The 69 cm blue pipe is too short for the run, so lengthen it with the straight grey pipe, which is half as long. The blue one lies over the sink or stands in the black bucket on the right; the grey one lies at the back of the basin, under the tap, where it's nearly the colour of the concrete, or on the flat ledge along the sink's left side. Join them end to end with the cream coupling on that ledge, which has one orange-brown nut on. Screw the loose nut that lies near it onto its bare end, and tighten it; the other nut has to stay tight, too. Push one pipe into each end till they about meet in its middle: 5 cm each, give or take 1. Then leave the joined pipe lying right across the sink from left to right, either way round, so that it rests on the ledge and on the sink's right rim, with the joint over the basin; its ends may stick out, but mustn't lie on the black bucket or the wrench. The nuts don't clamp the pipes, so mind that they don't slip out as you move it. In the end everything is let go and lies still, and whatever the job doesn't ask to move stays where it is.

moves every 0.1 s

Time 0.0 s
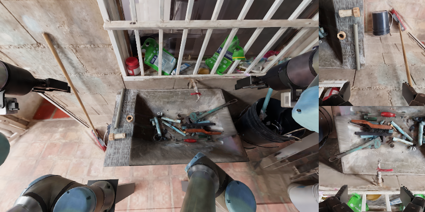C558 R589590327498588548400500496087 L408589321498588548400500496088

R492505501499500500482
R484509502498500500482
R467520503496500500483
R456526504495500500500
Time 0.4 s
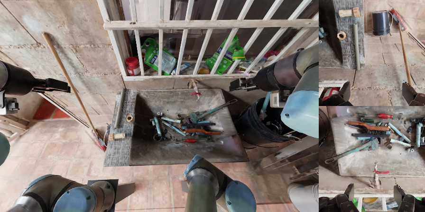C558 R581594327498589545400500496069 L408589321498588548400500496088

R440535506493500500500
R435538507492500500500
R430541507492500500500
R431541507492500500500
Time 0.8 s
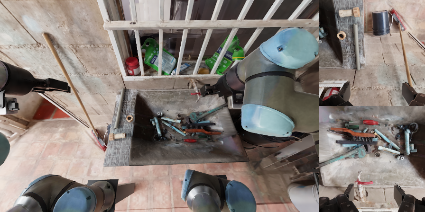C558 R558608329498593537400500496069 L408589321498588548400500496088

R430541507492500500500
R430542507491500499500
R430541506492500499500
R430540507492500500500
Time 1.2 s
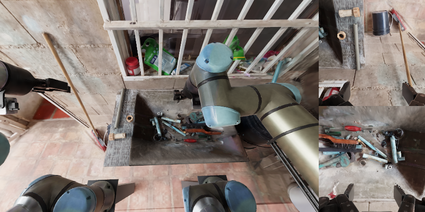C558 R532623332499596527400500496069 L408589321498588548400500496088

R431540507492501500500
R430540508492501500500
R430540507492500499500
R431540507492500500500
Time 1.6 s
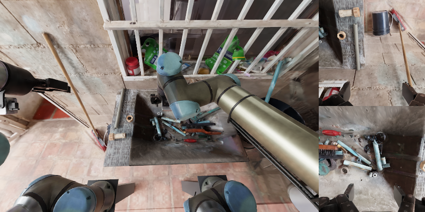C558 R507637334500599517400500497069 L408589321498588548400500496088

R431541507492500500500
R430540507492500500500
R430540507492500500500
R431540507492500500500
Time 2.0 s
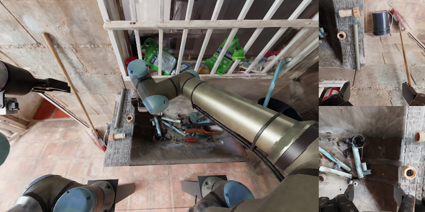C558 R482652337500600507400500497069 L408589321498588548400500496088

R438543506493500500500
R444544505495500500500
R453545504497500500500
R458545504
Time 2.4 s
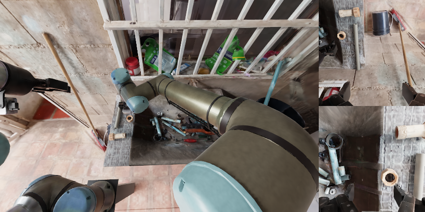C558 R462668339500600501400500497069 L408589321498588548400500496088

R467543504
R471539503
R480528503
R485520501
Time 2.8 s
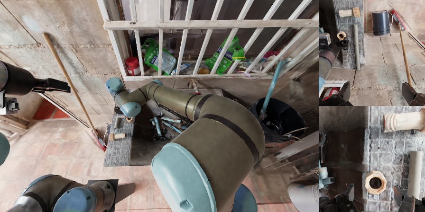C558 R453681340500600500400500497069 L408589321498588548400500496088

R493510501
R496505500
hold
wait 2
R500502500500506500500
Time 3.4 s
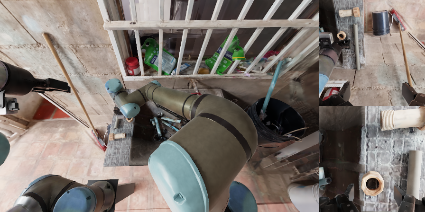C558 R452682340500600500400500497069 L408589321498588548400500496088

R501503499500511500500
R502510498499515500500
R502517497499514500500
R501519498500509500500
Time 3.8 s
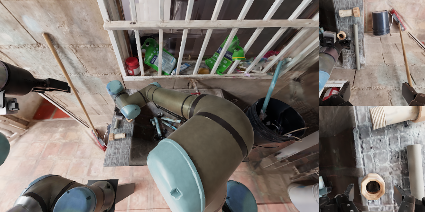C558 R452686339500600500401500514069 L408589321498588548400500496088

R501517499500504500500
R501511500500500499460
R501507500500500500460
R501502500500500500460
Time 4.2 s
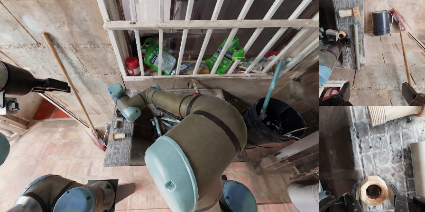C558 R452690339500600500401500515049 L408589321498588548400500496088

R500501499500500500460
R500499500500500500460
R500499500500500500460
R500500500500500500460
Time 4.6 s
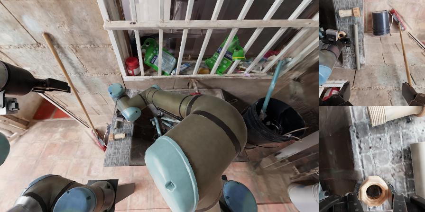C558 R452690339500600500401500515046 L408589321498588548400500496088

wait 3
R500493500
R500487500
R506472498500500503490 L501505499499497499500
R511462497500499506490 L503510498499494499500
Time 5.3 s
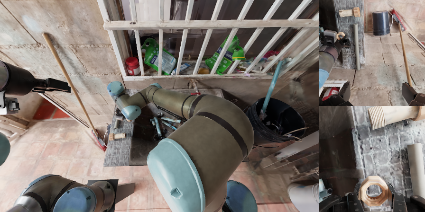C558 R453684339498600500401498515046 L409590321498588548400501494088

R527452492501498515490 L508527495496484496468
R537450488502497522490 L512539493495476494468
R551448483502496530490 L517558490492464491470
R556448481502495533490 L520568488491459491487
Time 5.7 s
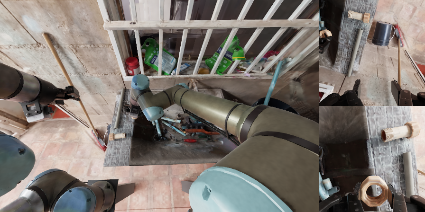C558 R467666334470595501405470511046 L413605318491591539408507462056

R561449480503495535490 L523575486489455490500
R560448480503495535490 L523576486489454489500
R560448481503495535490 L524576486489454489500
R560448481503495534490 L524576486490454489500
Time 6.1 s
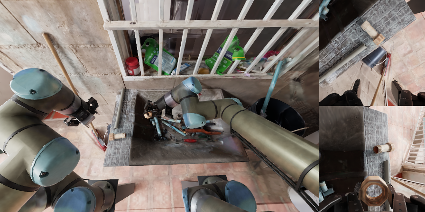C558 R489648327432573500427432504046 L422633313486597519446509416056

R557451482503496532490 L524575486490456490500
R553454483503496530490 L523574487490457490500
R539467487502497522490 L521571488492466492500
R528475492502498516490 L519568489494473493500
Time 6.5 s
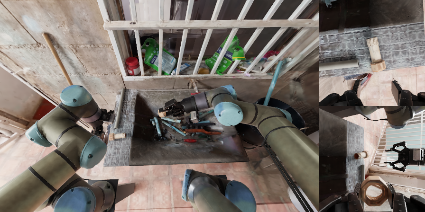C558 R507633321411546498454411499046 L430659308493600503493502400056

R513488496501499507490 L515558491497486496500
R506495499500500503490 L513551493498493498500
L508536496
L506526496
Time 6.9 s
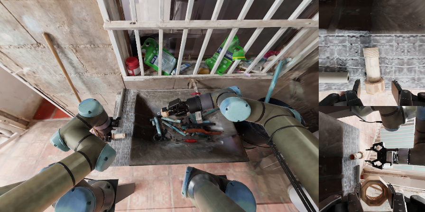C558 R509631320409542498458409499046 L434676306495600500502500400056

L503511498
L502505499
hold
hold
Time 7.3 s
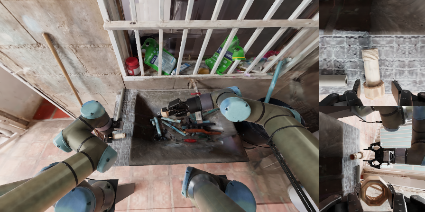C558 R509631320409542498458409499046 L435678306495600500502500400056

hold
hold
L503506501500497500500
L507513503500495500500
L510524504500493500500
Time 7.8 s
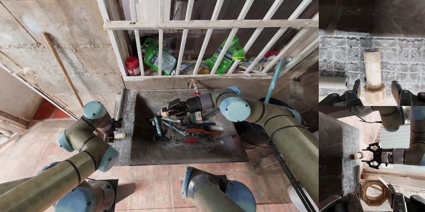C558 R509631320409542498458409499046 L436681307495600500506500400056

L510530504500494500500
L506528501500496500500
L502522500
L499512499500500500460
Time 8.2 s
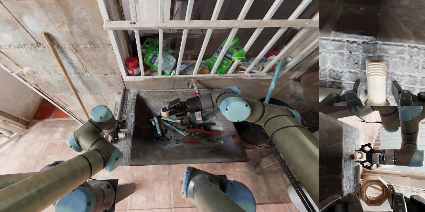C558 R509631320409542498458409499046 L438690307495600500511500401056

L499507499499500500460
L499502499499500500460
L499501499500500500461
L500501500500500501467
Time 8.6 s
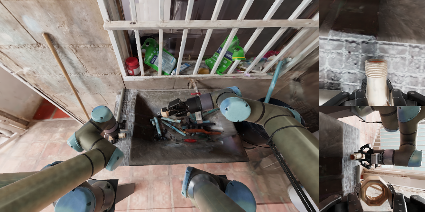C558 R509631320409542498458409499046 L438691307495600499511500401034

L499499499500500501467
L500500500500500500467
L500500500
L500500500
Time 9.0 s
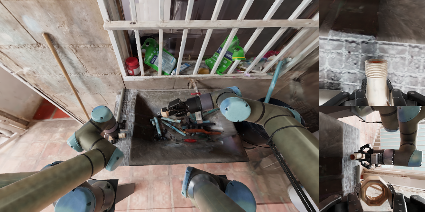C558 R509631320409542498458409499046 L438691307495600499511500401034

hold
hold
hold
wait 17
L500494500
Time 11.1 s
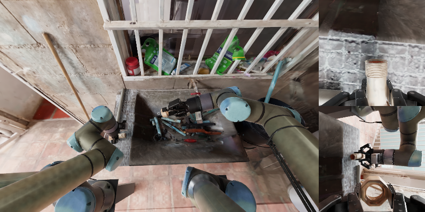C558 R509631320409542498458409499046 L438691307495600499511500401033

L500489500
R499500500 L504476502498501499490
R498500500 L508469503497501497490
R493503500 L520459507492503492490
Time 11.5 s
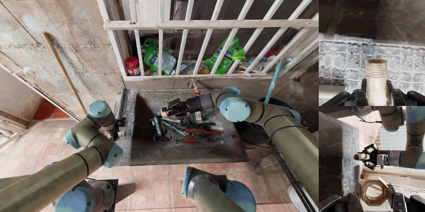C558 R509631320409542498458409499046 L440682308498600496510496401033

R489505500 L527457508488504489490
R481509499 L540455513482506484490
R476511499 L545458513479507482490
R470514499 L550458516477508480490
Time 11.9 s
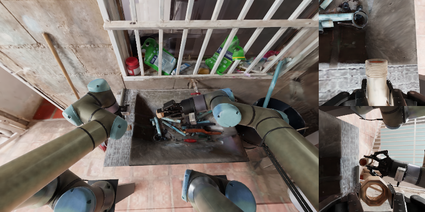C558 R502634320409542498458409499046 L454667312516595473499473404033

R469514499 L550458515477508480490
R471513499 L545461514479507481490
R475512499 L541465513481506483490
R482509499 L529475510487504488490
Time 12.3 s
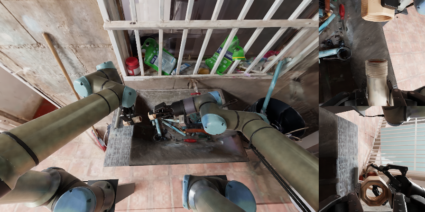C558 R492639320409542498458409499046 L470653317533579449483452414033

R487506499 L521482507491503491490
R494503499 L509492503496501496490
R497501500 L504496502
hold
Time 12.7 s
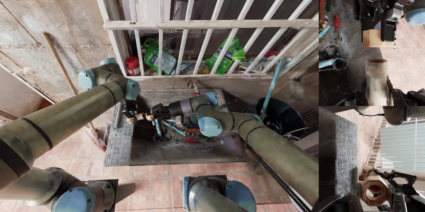C558 R489640320409542498458409499046 L474650318536574444479448417033

hold
hold
R497500501 L500500500500501501490
R495501501
R490502502 L500500500501502502490
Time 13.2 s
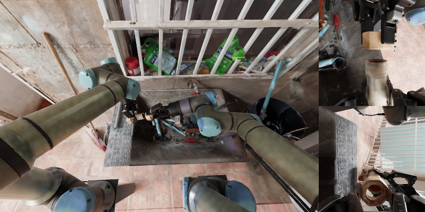C558 R488640320409542498458409499046 L474650318535575443478448418033

R488503502
R486504502
R487505501
R489505500491504500490
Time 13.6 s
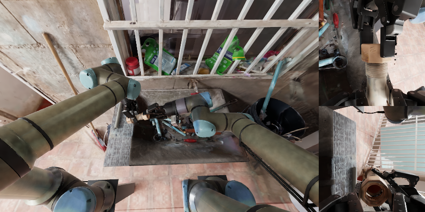C558 R484641321409542498458409500046 L474650318534575444478448417033

R491505499482508500490
R494504499464516499490
R496503499454521499490
R499502499446525498490
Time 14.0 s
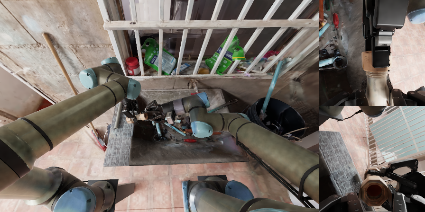C558 R482642321409542498462421547046 L474650318534575444478448417033

R499501499446525499490
R499501499445525499490
R499501499444526499490
R499501500446525498490
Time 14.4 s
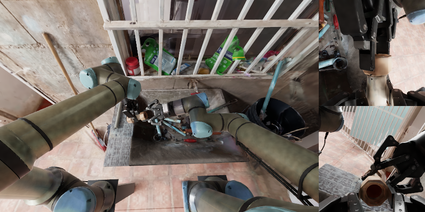C558 R481642321409542498485473595046 L474649318534575444478448417033

R499501500447524498490 L498502499
R499501500460518499490 L498502499
R500500500470514499490 L498501499
R500500500486507500490 L498501499
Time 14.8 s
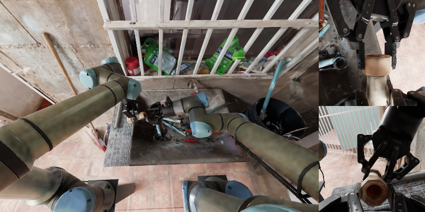C558 R481643321409542497507521597046 L474650318534576444478449417033

R500500500494503500490 L498501499
hold
hold
hold
R501500501478511499490
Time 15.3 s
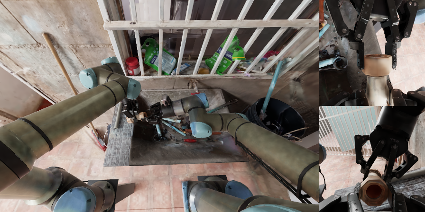C558 R481643321409542497509526596046 L474650318534576444478448417033

R501500501455521498490
R501500501460519499490
R501500501483508500490
hold
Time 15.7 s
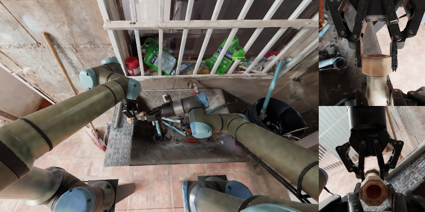C558 R481643321409542498525559577046 L474650318534576444478449417033

hold
hold
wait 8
R501500501478510499490
R501500501455521498490
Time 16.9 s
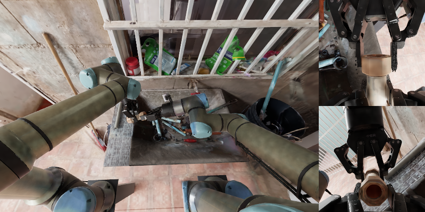C558 R481643321409542498530569566046 L474650318534576444478449417034

R501500501460518498490
R501501500483508499490
hold
hold
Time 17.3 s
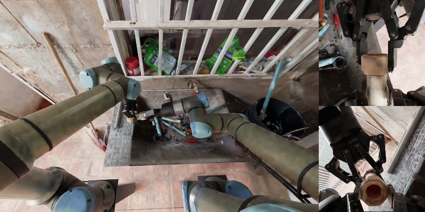C558 R481642321409542498537582544046 L474650318533576444478448417033

hold
hold
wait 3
R502501500500500500520
R502501500500500500520
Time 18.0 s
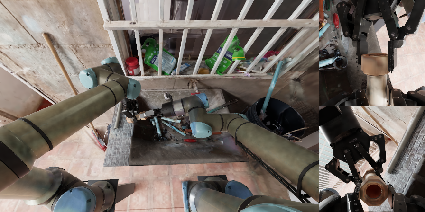C558 R481643321409542497537582544049 L474650318533576444478448417033

R502501500500500500520
R501500500500500499514
R504498500
R508496500
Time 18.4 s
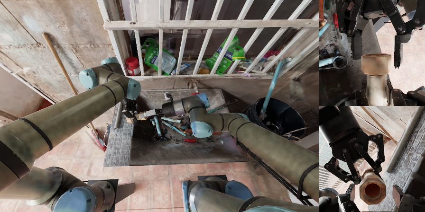C558 R482642321410543497537582543066 L474650318533576444478448417033

R517492502503497499500
R523490503505495498500 L500500500
R524491505515485494482 L492497501501492504490
R521496506522478490482 L484495502501485508490
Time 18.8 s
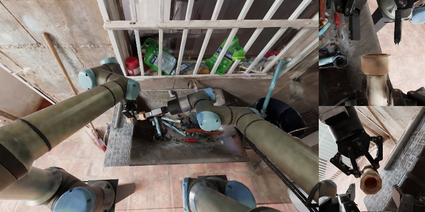C558 R489640322412547492536575556058 L472649318534577446484448416033

R513502509532466486482 L469490504503470515490
R508507510535460484500 L460488506503462519490
R504509512538454484500 L450484506505452523490
R504509512537453484500 L447484507504450524490
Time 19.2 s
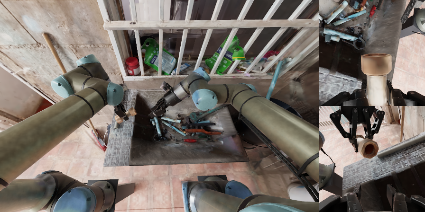C558 R493642326432570478507536593047 L457645320536587467537454419033

R503509511534452486500 L445483507505448525490
R503508510532453487500 L445483507505448525490
R495510510526458490500 L445482507505449525490
R486511510522462491500 L444482506505448524490
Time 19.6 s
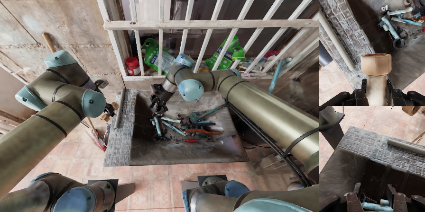C558 R492645329457588477456502590047 L437639322519598492590479461033

R467515510516465492500 L446483506504448519490
R455518509514466492500 L449483506505447513490
R441522510514465492500 L453485505506446503490
R437524511515464492500 L455485505508445496490
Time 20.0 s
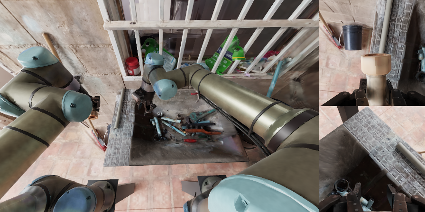C558 R476652333476595481422493562047 L419633324507600506596492526033

R433525512515462491500 L457486505510445490490
R433525511515461491500 L458486506511445488490
R435527510514464491500 L459486505512445488490
R437528510513467492500 L459486505512445488490
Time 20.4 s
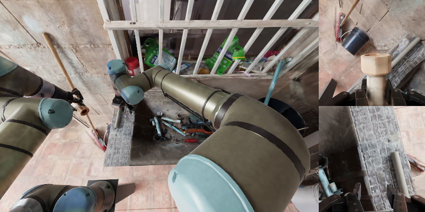C558 R452661337494600493402495519047 L404628326510596526555473579033

R445532508509475494500 L463487504511450489490
R452535506507481496500 L465488504510454489490
R465537502503491498500 L475491503507467492490
R472536500502496499500 L481494502506476494490
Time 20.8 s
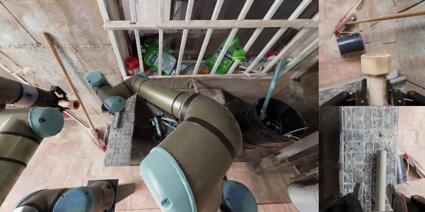C558 R435673339500600500400500498047 L392624327504591540505460591033

R482527499 L491497501503489498490
R487520499 L496498501501495499490
R494509500 L500499501
R498505500
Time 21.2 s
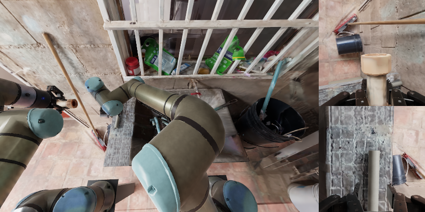C558 R431679339500600500400500498047 L391624327502591542498458591033

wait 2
R500506500
R500512501499501500500
R500522502
R500527502499502500500
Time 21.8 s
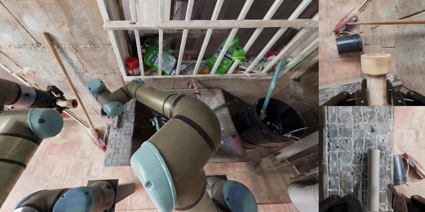C558 R431684339499600500400499499047 L391624327502591542498458591033

R500525501
R501519500
R501511499500500499460
R501507499500500499460
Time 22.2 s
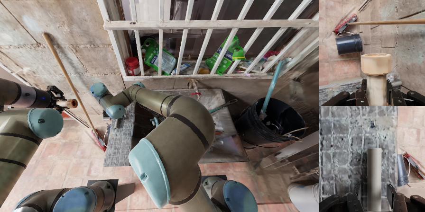C558 R431690340500600500400500500038 L391624328502591542498458591033

R500503500500500500460
R500502500500500500470
R500501500500500500476
R500501500500500500476
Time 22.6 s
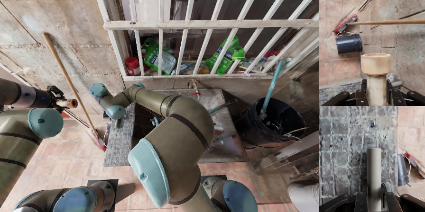C558 R431690340500600500400500500023 L391624328502591542498458591033

R500501499500500500476
hold
R500494500
R500488500
R505474499499503499490
R509464499499506499490
R524460496496515496490
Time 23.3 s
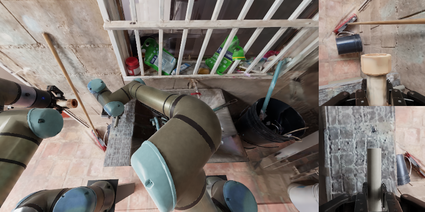C558 R434682339502600499400502505023 L391624328502591542498458591033

R535463494495523494490
R549468492493533492490 L505502500501500500490
R555471491492537491490 L511505500502500500490
R560475490491540490490 L526511500504500500490
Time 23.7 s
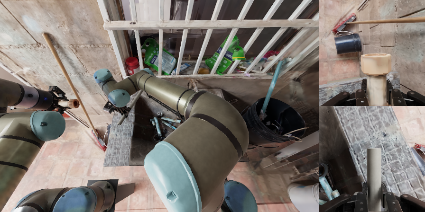C558 R451671336509599487411514543023 L393625328502590543498457590033

R560475489491539490490 L536516501506500501490
R560475489491540490490 L549521502508500501490
R561474489491540490490 L554523502509500500490
R560475489491540490490 L558524502509500500490
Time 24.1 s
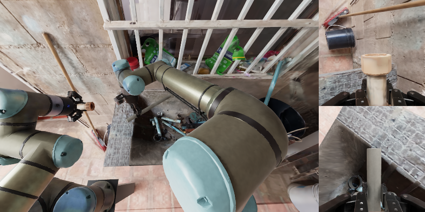C558 R473662332511595470445531578023 L411632329501585552498448585033

R560475489491539490490 L558524501509500500490
R552476490492536491490 L558525502509500500490
R545477491493534491490 L559525502510500500490
R524481493495524494490 L558525502510500500490
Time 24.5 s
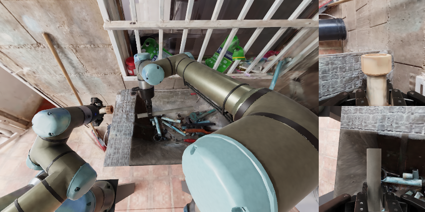C558 R491654329506590457488543589023 L432641330501578562498438578033

R510484495496516496490 L558524502510500500490
R495489498499506499490 L553523502508500500490
R492491499500503499490 L549521501507500501490
R493495500 L535516501505500501490
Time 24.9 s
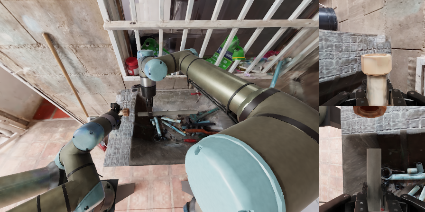C558 R491650328503589455497545589023 L451648330501571570498430571033

R497497500 L525511500504500500490
L510506500
L504503499
hold
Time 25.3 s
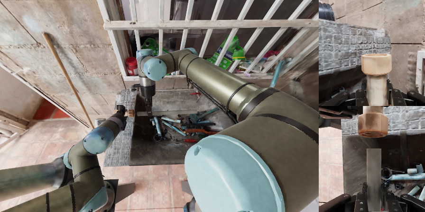C558 R490650328503589455498545589023 L456650330501570572498428570033

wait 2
L502503501500502499490
L506505501500504497490
L511507502500507495490
L513508502500508494490
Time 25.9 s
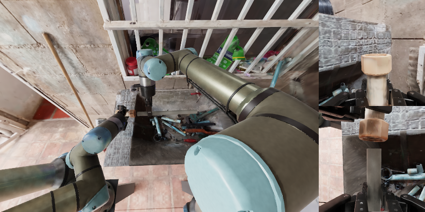C558 R490650328503589455498545589023 L458652331508569572499428570033

L516506502500506496490
L517504501500503498490
L518500501
L516499501
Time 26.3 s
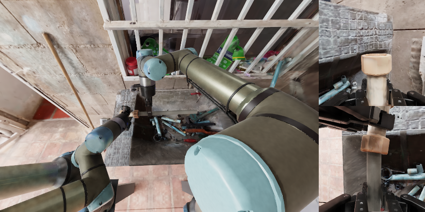C558 R490650328503589455498545589023 L464653331513569571500428570033

L512499501
L507500500
L503500500
hold
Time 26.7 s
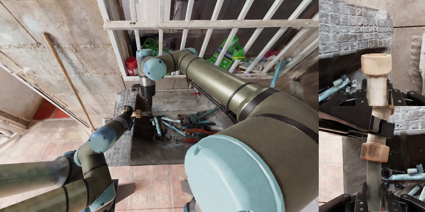C558 R490650328503589455498545589023 L466653331513569571500428570033

hold
hold
L503498501505500501490
L505496502509499501490
L506498502508500501490
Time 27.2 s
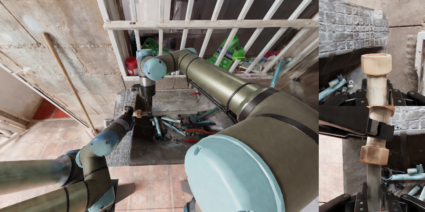C558 R490650328503589455498545589023 L468652332512564576500424565033

L505499501505500500490
L503501499496500500490
L502501496491500500490
L502500496486500499490
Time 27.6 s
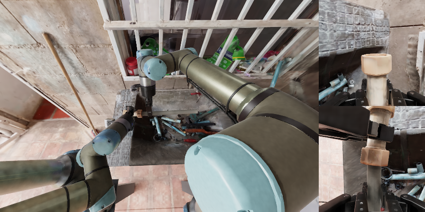C558 R491650328504589455498545589023 L468653331512568572500427568033

L502499495486501499490
L501498498496500499490
L501497498506500500490
L501498500514497501490
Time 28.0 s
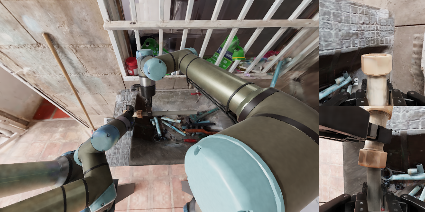C558 R490650328503589455497546589023 L469652331512570571500429570033

L502497501514495503490
L502499501504492504490
L501501500493491505490
L500501499491493502490
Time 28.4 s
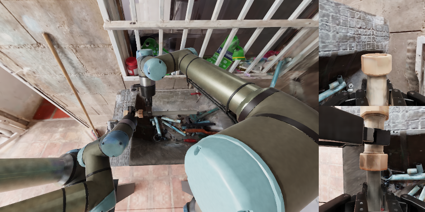C558 R490650328503589455497545589023 L469652331502568573497427568033

L500501499496497501490
hold
hold
hold
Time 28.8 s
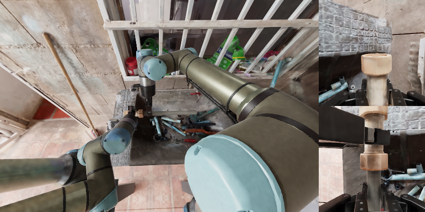C558 R490650328503589455498545589023 L469652331500569572497428569033

hold
L503500500
L506501500500500499490
L509501500500500497490
L509501501500500496490
L509501500500500495490
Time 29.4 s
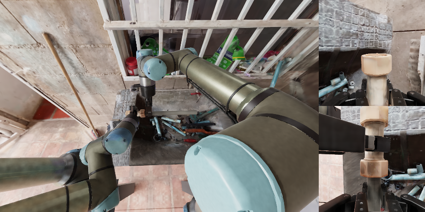C558 R490650328504589455498545589023 L472652331503569572494428569033

L509501500500500495490
L506501500500500496490
L504500500
R498500499
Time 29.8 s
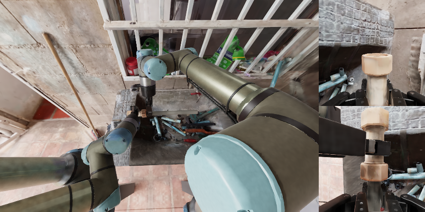C558 R491650328504589455498545589023 L474652331505569572492428569033

hold
hold
hold
R499499500500500501522
R499498500500500501522
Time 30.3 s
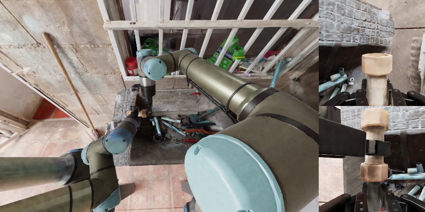C558 R491650328503589455498545589027 L474652331505569572492428569033

R499498500500500501522
R500499501500500500515
R499494503
R499490505
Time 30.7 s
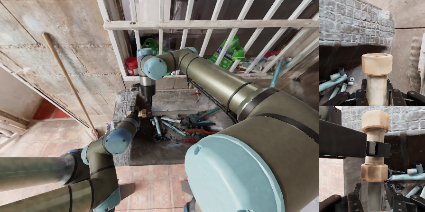C558 R490648328503589455497545589045 L474652331506569572491428569033

R504480510501501500500 L500500501500503500490
R510474514502502500500 L500500503500506500490
R527468517505506502508 L499501508500516500490
R541468516508510503508 L498501512500524501490
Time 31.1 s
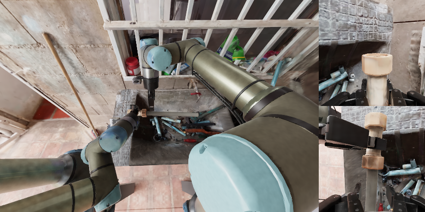C558 R496639333500591458501542591049 L474652333515569571500428570033

R561472513512515504508 L497502517500535501490
R571476511514517505500 L497501520500540501490
R579479510515519505500 L497501522500544500490
R579479510515519506500 L498500521500544500490
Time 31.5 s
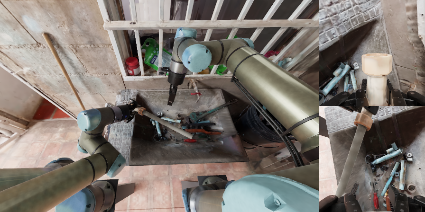C558 R522631337487596475519527594053 L474652339547569555534429561033

R580479510515519505500 L497501517500544500490
R580479510515519506500 L497500514500543500490
R580479511515519505500 L496501508499543500490
R580479511515519506500 L497501506499543500490
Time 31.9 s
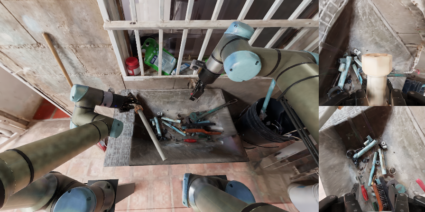C558 R551623341477597498541511591053 L473652344569570522561429534033

R580482512515519505500 L493504502499544500490
R580485513515519506500 L490507500500544499490
R581490516515520505500 L484513490499544499490
R581492518516520506500 L481518483499543499490
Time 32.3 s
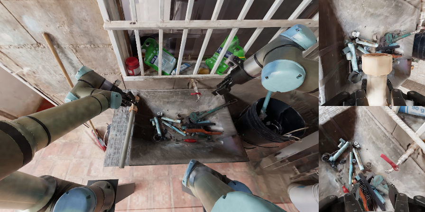C558 R580618347472593523561499579053 L468655343570569481570429497033

R581495520516520505500 L477523466497542499490
R581496520516520506500 L475524456497541499490
R582497520516520506500 L475525442495540498490
R583497520516521506500 L476524437495539497490
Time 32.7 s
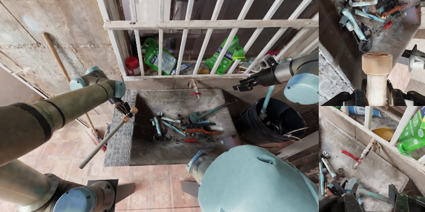C558 R610616354475584548580490559053 L460664326552566446559426466033

R582497520516520506500 L475524433493539496490
R582497520515521506500 L474525434492539495490
R582497520515520506500 L474524442491538495490
R582497520515521506500 L475524448491535494490
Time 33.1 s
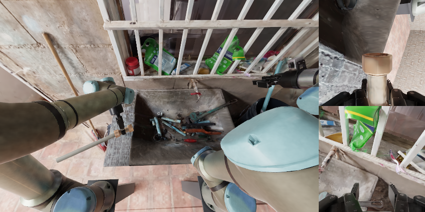C558 R640614362485571569593486534053 L450672304523558422533420451033

R582497520516520506500 L481517463493526495490
R582498519516520506500 L486513473495519496490
R576502520513516505500 L494506488497509499490
R572505521511514504500 L497503494498504500490
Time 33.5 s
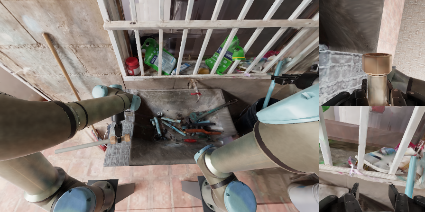C558 R668614369498556583599489510053 L446676295508552415519416450033

R563512523506508503500
R558518524504505502500
R547520523
R542520522
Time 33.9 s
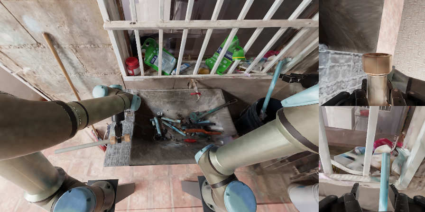C558 R689620377502552585600491503053 L446676295508552415519415450033

R529514516
R522511512
R509505505
R505503503
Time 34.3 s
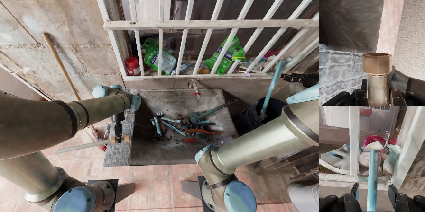C558 R696623381502552585600491503053 L446676295508552415519415450033

hold
hold
R500504506499500501500
R500508512
R500513522498500504500
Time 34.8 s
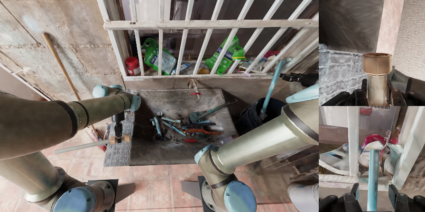C558 R696625384502553585600492503053 L446676295508552415519415450033

R501517527498501504500
R501518530497501505500
R501519529498500503500
R500514523
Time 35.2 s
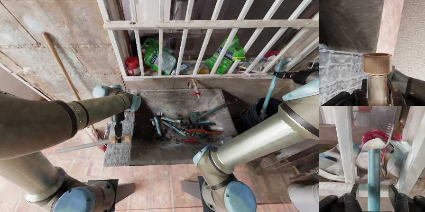C558 R696631394499555584600497503053 L446676295508552415519415450033

R500512518
R500506509500500500460
R500504505500500500460
R500502501500500500460
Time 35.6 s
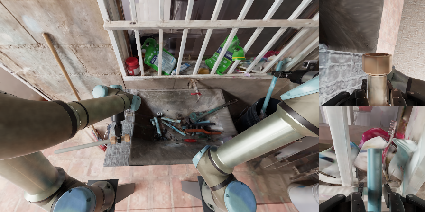C558 R696633397499555584600497503031 L446676295508552415519415450033

R500502501500500500464
R500501501500500500474
R500501500500500500474
R500501500500500500474
hold
R500496501
R500492501502500500490
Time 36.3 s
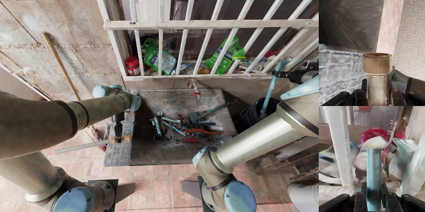C558 R696633398499555584600497503025 L446676295508552415519415450033

R499477500506500501490
R499463499510500500490
R498446494514500500490
R498437490517500499490
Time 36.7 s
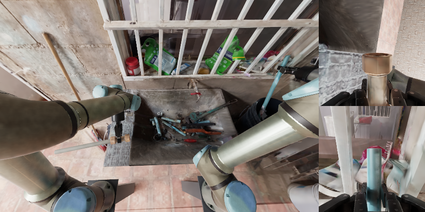C558 R696620397499544590600497503025 L446676295508552415519415450033

R495427484518501499490
R493425482517502498490
R487423479515504496490
R483424478514505495490
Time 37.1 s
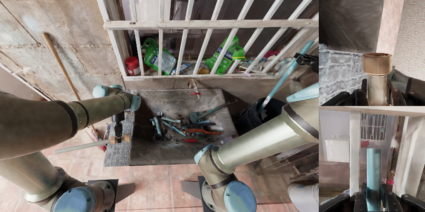C558 R693593391503524597600494499025 L446676295508552415519415450033

R475426478510505495490
R471429478508505495490
R464433477505505495490
R462435476504505495490
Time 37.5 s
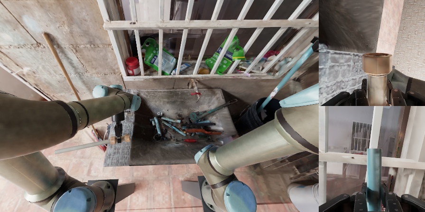C558 R682569383510514598599488492025 L446676295508552415519415450033

R459436476503504495490
R459436477503504495490
R458436477504504495490
R459436477504505495490
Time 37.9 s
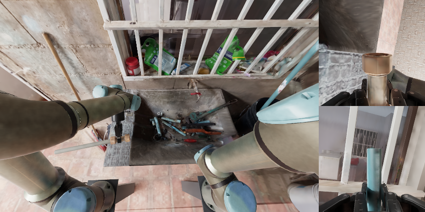C558 R667546374516509598598483486025 L446676295508552415519415450033

R459436477503505495490
R459437477503505496490
R455441478503504496490
R452446479503503496490
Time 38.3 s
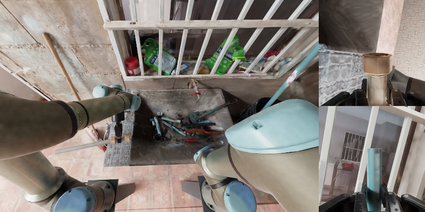C558 R652524366522505597596479479025 L446676295508552415519415450033

R444461483501502496490
R438472487500501497490
R435489492498500498490
R437497495498499498490
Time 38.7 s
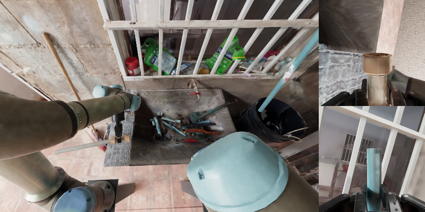C558 R631515362523505597595476479025 L446676295508552415519415450033

R452503497498499498490
R465501497
R485500498
R492499499
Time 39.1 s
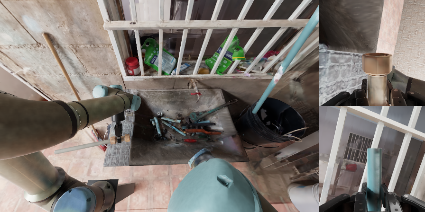C558 R619516361522506597594474480025 L446676295508552415519415450033

hold
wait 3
R497506500499499500490
R495513501
R490530503498497500490
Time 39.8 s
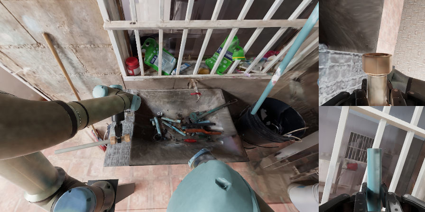C558 R618519362521507597595474481025 L446676295508552415519415450033

R486540505498496500490
R482554505497495499490
R480559505496495499490
R478562504496494498490
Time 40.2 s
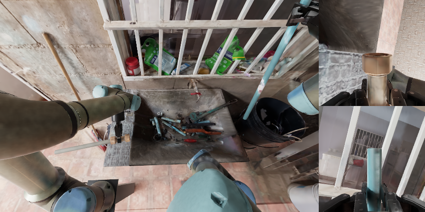C558 R612538364516511598595473488025 L446676295508552415519415450033

R475560503496493498490
R470555503497493496490
R465552503496493496490
R457546504496493494490
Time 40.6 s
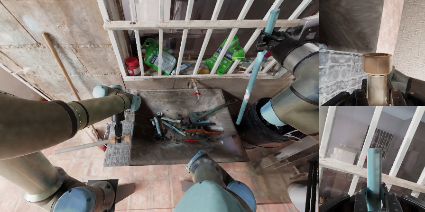C558 R601558365508515599595468497025 L446676295508552415519415450033

R452544504495492493490
R442539503495491490490
R439538503495490489490
R433539501494489487490
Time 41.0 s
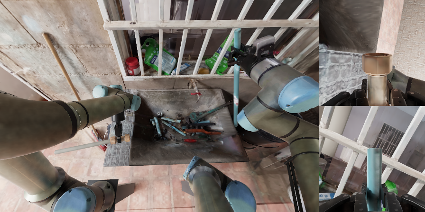C558 R580573366499521598590457510025 L446676295508552415519415450033

R432540499493488486490
R431542494492486486490
R433544491492486487490
R436547486491485487490
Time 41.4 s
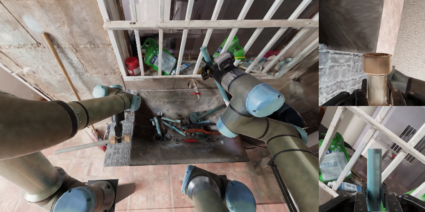C558 R555588364487531594578445529025 L446676295508552415519415450033

R438549483491485487490
R442552478491484487490
R444554476491484487490
R449556471491485486490
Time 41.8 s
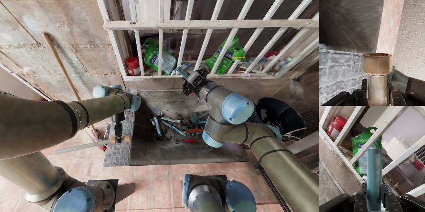C558 R534607356475545586560437550025 L446676295508552415519415450033

R452556469491485486490
R457558465491486486490
R459559463491486487490
R463561460491486487490
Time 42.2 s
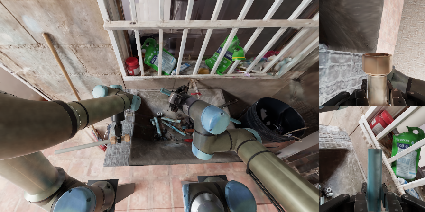C558 R519627343469558575538435566025 L446676295508552415519415450033

R466562460491486486490
R471563459491487486490 L507501502
R474565459492488485490 L513502503499500499490
R479563461492489486490 L527503505498500499490
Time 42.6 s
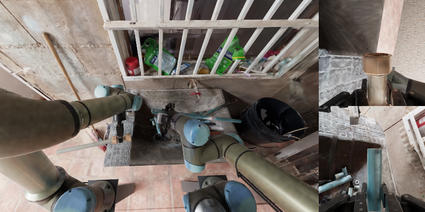C558 R508650328470571563515438577025 L449677296508551415518415451033

R482563463492489486490 L535503506497500499490
R486558468493491487490 L540503507496499500490
R488556471494492487490 L538503507496499499490
R491547477495494489490 L529503505497500499490
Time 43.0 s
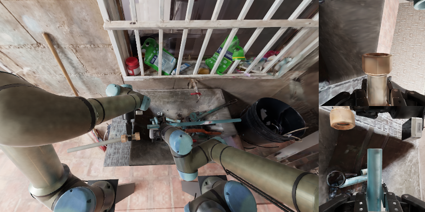C558 R503671317476581553497444583025 L462678298509547412518413455033

R494542480495495490490 L521502504
R496530486496497493490 L510501502
R497522490498498495490 L505500501
R498509496
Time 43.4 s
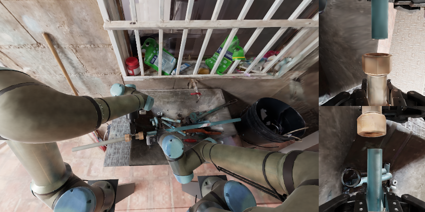C558 R501682312481585549489448585025 L466679299509547412517412455033

R499504498
hold
hold
L502501501500501498490
L505502502500502495490
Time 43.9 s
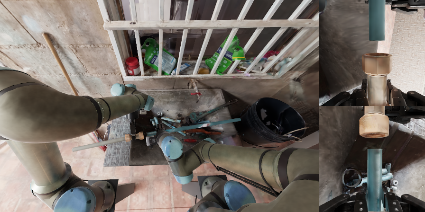C558 R501682312481585549488448585025 L466679299509547412516412455033

L509504503500503491490
L511504504501504490490
L514504505501503492490
L517503505501502496490
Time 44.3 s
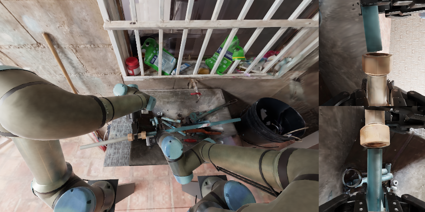C558 R501682312481585549488448585025 L471680301510546412505411454033

L518503504
L517502503
L511501502
L507501501
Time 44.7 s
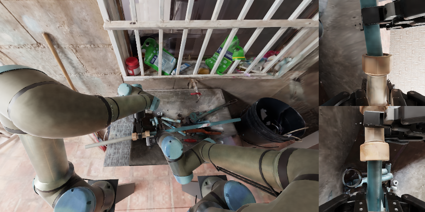C558 R501682312481585549489448585025 L476681302510546412504411454033

L502501500
hold
hold
hold
L502501502504501500490
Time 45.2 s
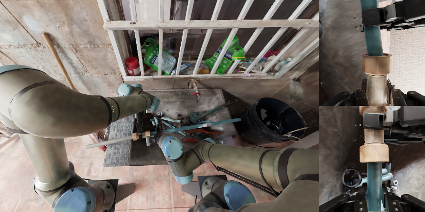C558 R501682312481585549489448585025 L476681302510547412504412454033

L503501503508501500490
L505501502508501500490
L504500501505500500490
L503498500497500499490
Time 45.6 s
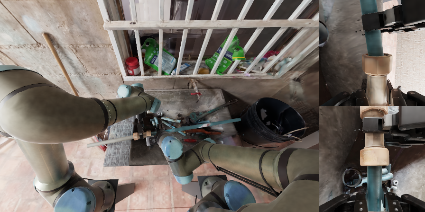C558 R501682312482585549488448585025 L478681302509553416504415447033

L502496499491499498490
L503495498487499497490
L502496497487498498490
L502496498496499499490
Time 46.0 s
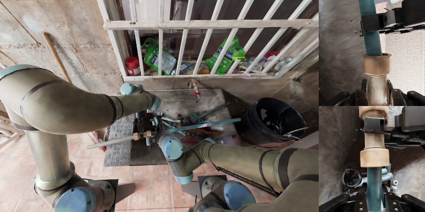C558 R501682312481585549489448585025 L478680302511541409502409459033

L502497499505500501490
L502498500513500504490
L503499501513499507490
L504498500503496508490
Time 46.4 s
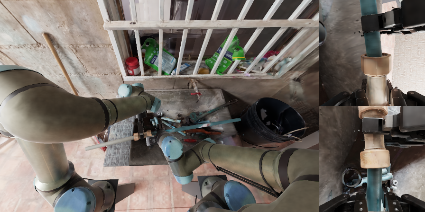C558 R501682312481585549489448585026 L478680302509552415508414449033

L504497500493494508490
L504497500491495504490
L503498501496497502490
hold
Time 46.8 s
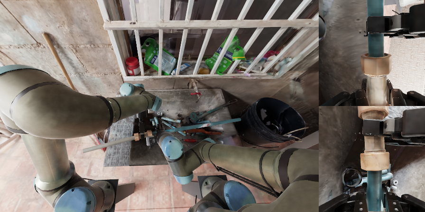C558 R501682312482585549489448585025 L479680301510546412516412456033

hold
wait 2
L503500502503502500490
L505501503506504501490
L507500502500503500490
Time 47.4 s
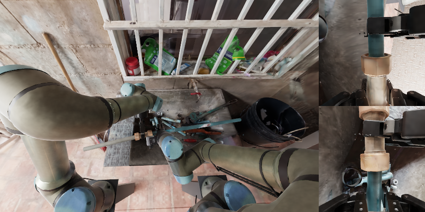C558 R502682312482585549489448585026 L480680302507549413515413452033

L509499501491500498490
L509499501496499499490
L509501503507500501490
R498500500 L509501502508501501490
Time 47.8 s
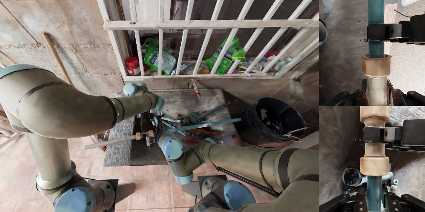C558 R502682312482585549489448585026 L482680302507548413516413453033

R498500500 L510500502499500499490
R498500500 L507499501495499498490
R498500501 L500500500500500500490
R497500501 L500500500
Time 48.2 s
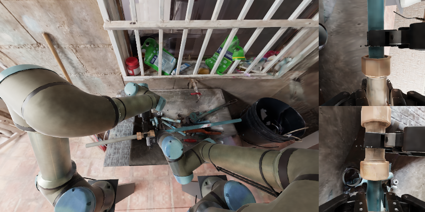C558 R502682312482585549488448585026 L483680303507548413515413454033

R498500500 L491500499504500501490
L493500500
L494500499
L496501499
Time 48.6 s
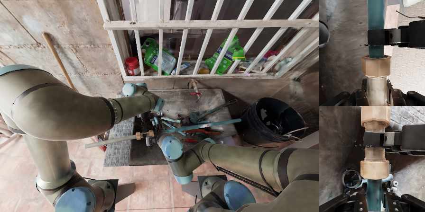C558 R501682312481585549488448585026 L482680303507550414516414452033

L496500499
L497500500
L497500500
L498501501506501502490
L499502501513502503490
L501500500498501500490
L503497498478498496490
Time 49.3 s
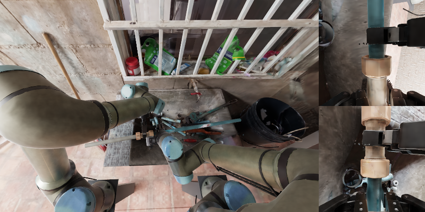C558 R501682312481585549488448585026 L482680303506552415516415449033

L504498499483498497490
L503501501504500501490
L501502501512502502490
L501500501505501501490
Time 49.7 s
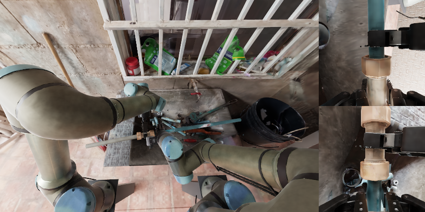C558 R501682312481585549489448585026 L483680303506549413516414452033

hold
hold
hold
L500501501507501501490
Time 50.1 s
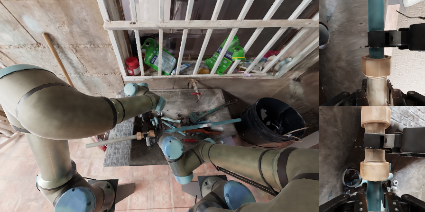C558 R501682312481585549488448585026 L483680303506550414516414452033

L501502501514501502490
L502500500499500499490
L503497498478498496490
L504498499482498497490
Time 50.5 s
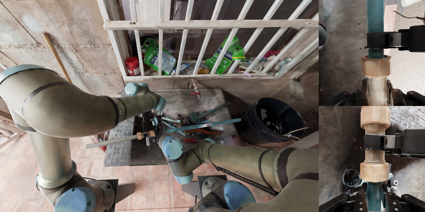C558 R501682312481585549488448585026 L484680303507543410515410458033

L503501501503500500490
L501502501512501502490
L501500501506500501490
hold
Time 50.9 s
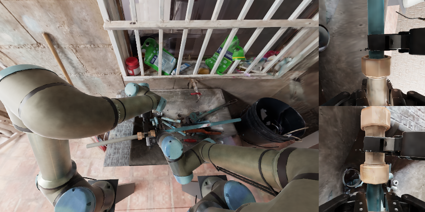C558 R501682312481585549488448585025 L484680303507549413516414452033

hold
hold
hold
R500499500500500500524
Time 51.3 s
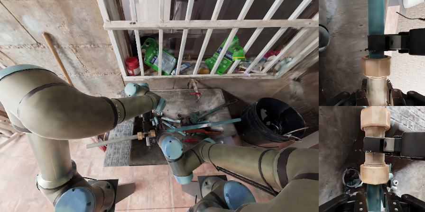C558 R501682312481585549488448585025 L484680303507549413516414452033

R500498499500500500524
R500498499499500500524
R501500499499500500517
R503492495
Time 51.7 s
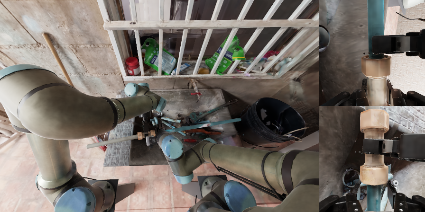C558 R501681312481585549489449585049 L484680303507550413516414452033

R505484490 L499501500
R517473489498500500500 L499506500500501499490
R528469491496500499500 L499512500500501498490
R547467501491500499500 L499521500500500496490
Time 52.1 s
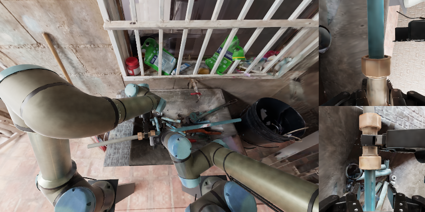C558 R508672308481587546488452587049 L484683303507550414514414452033

R558470508488500499500 L498525499500500495490
R561466520483500500500 L498524500501500496490
R555462523480500500500 L499520500501500497490
R543455530476500499500 L500513500
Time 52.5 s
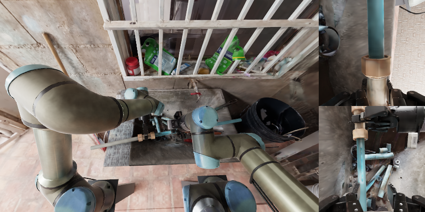C558 R528659315481595526488472595049 L484690303510550414510414451033

R537452533474500499500 L499510499500499498490
R525460529478500499500 L499505500
R519471521483500500500 L499503500
R509488509492500500500
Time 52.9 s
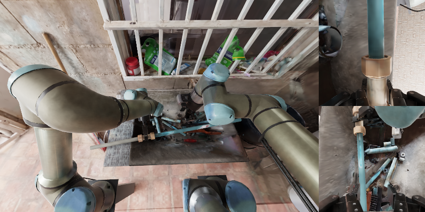C558 R537645325482598501488496599049 L483692303511550414509414450033

R505495504496500500500
R501502498
hold
hold
hold
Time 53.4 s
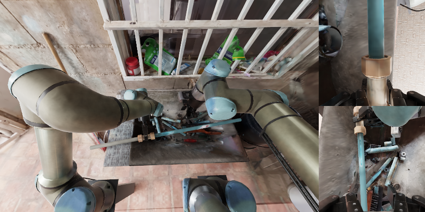C558 R538645325482598500488498599049 L483692303511550414509414451033

L500500501500500500524
L500499502500500500524
L500499501500501500524
L500500500501501501516
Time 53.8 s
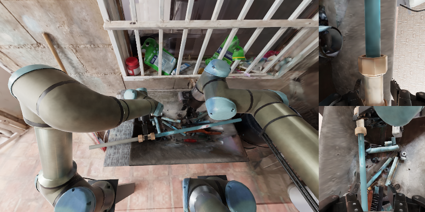C558 R538645325482598499488498599049 L483692303511550414509414451055

L500495504510501502500
L500490509519502503500
L494479514527503504500
L489474516530503505500
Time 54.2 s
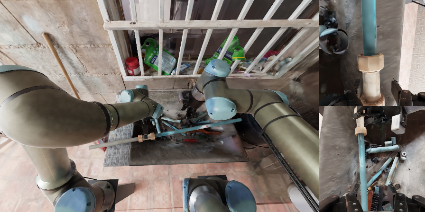C558 R538645325482598499488499599049 L482688307506569428511428431056

L473464515525502505500
L462457512519502504500
L451452510513502502500
L450451509513502502500
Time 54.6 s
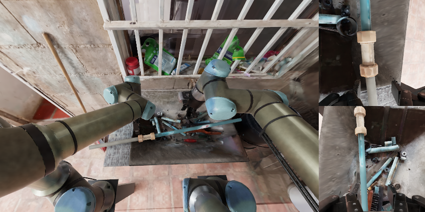C558 R538645325482598499488499599049 L469673311501585447512447416056

L459461507510501501500
L470471505507501501500
L485486502
L493493501
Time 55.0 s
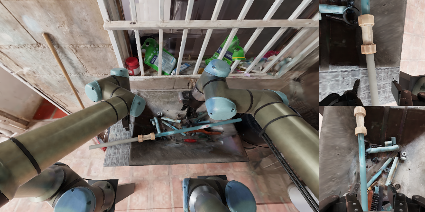C558 R538645325482598499488499599049 L459663313500589454512454412056

hold
hold
hold
hold
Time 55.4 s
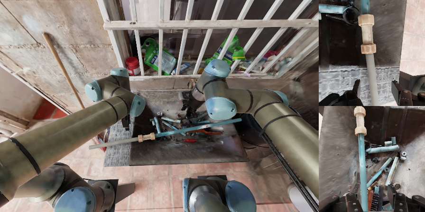C558 R538645325482598499488499599049 L459663313500589454511454412056

hold
hold
hold
hold
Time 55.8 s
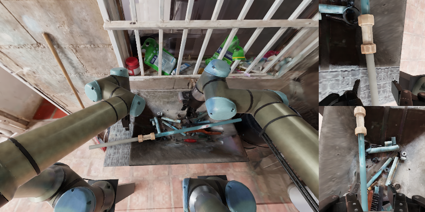C558 R538645325482598499488499599049 L459663313500589454511454412056

hold
hold
hold
hold
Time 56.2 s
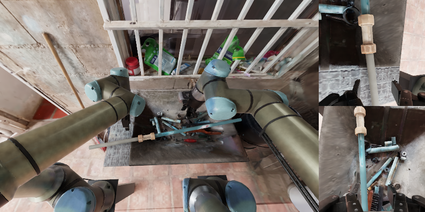C558 R538645325482598499488499599049 L459663313500589454511454412056

done
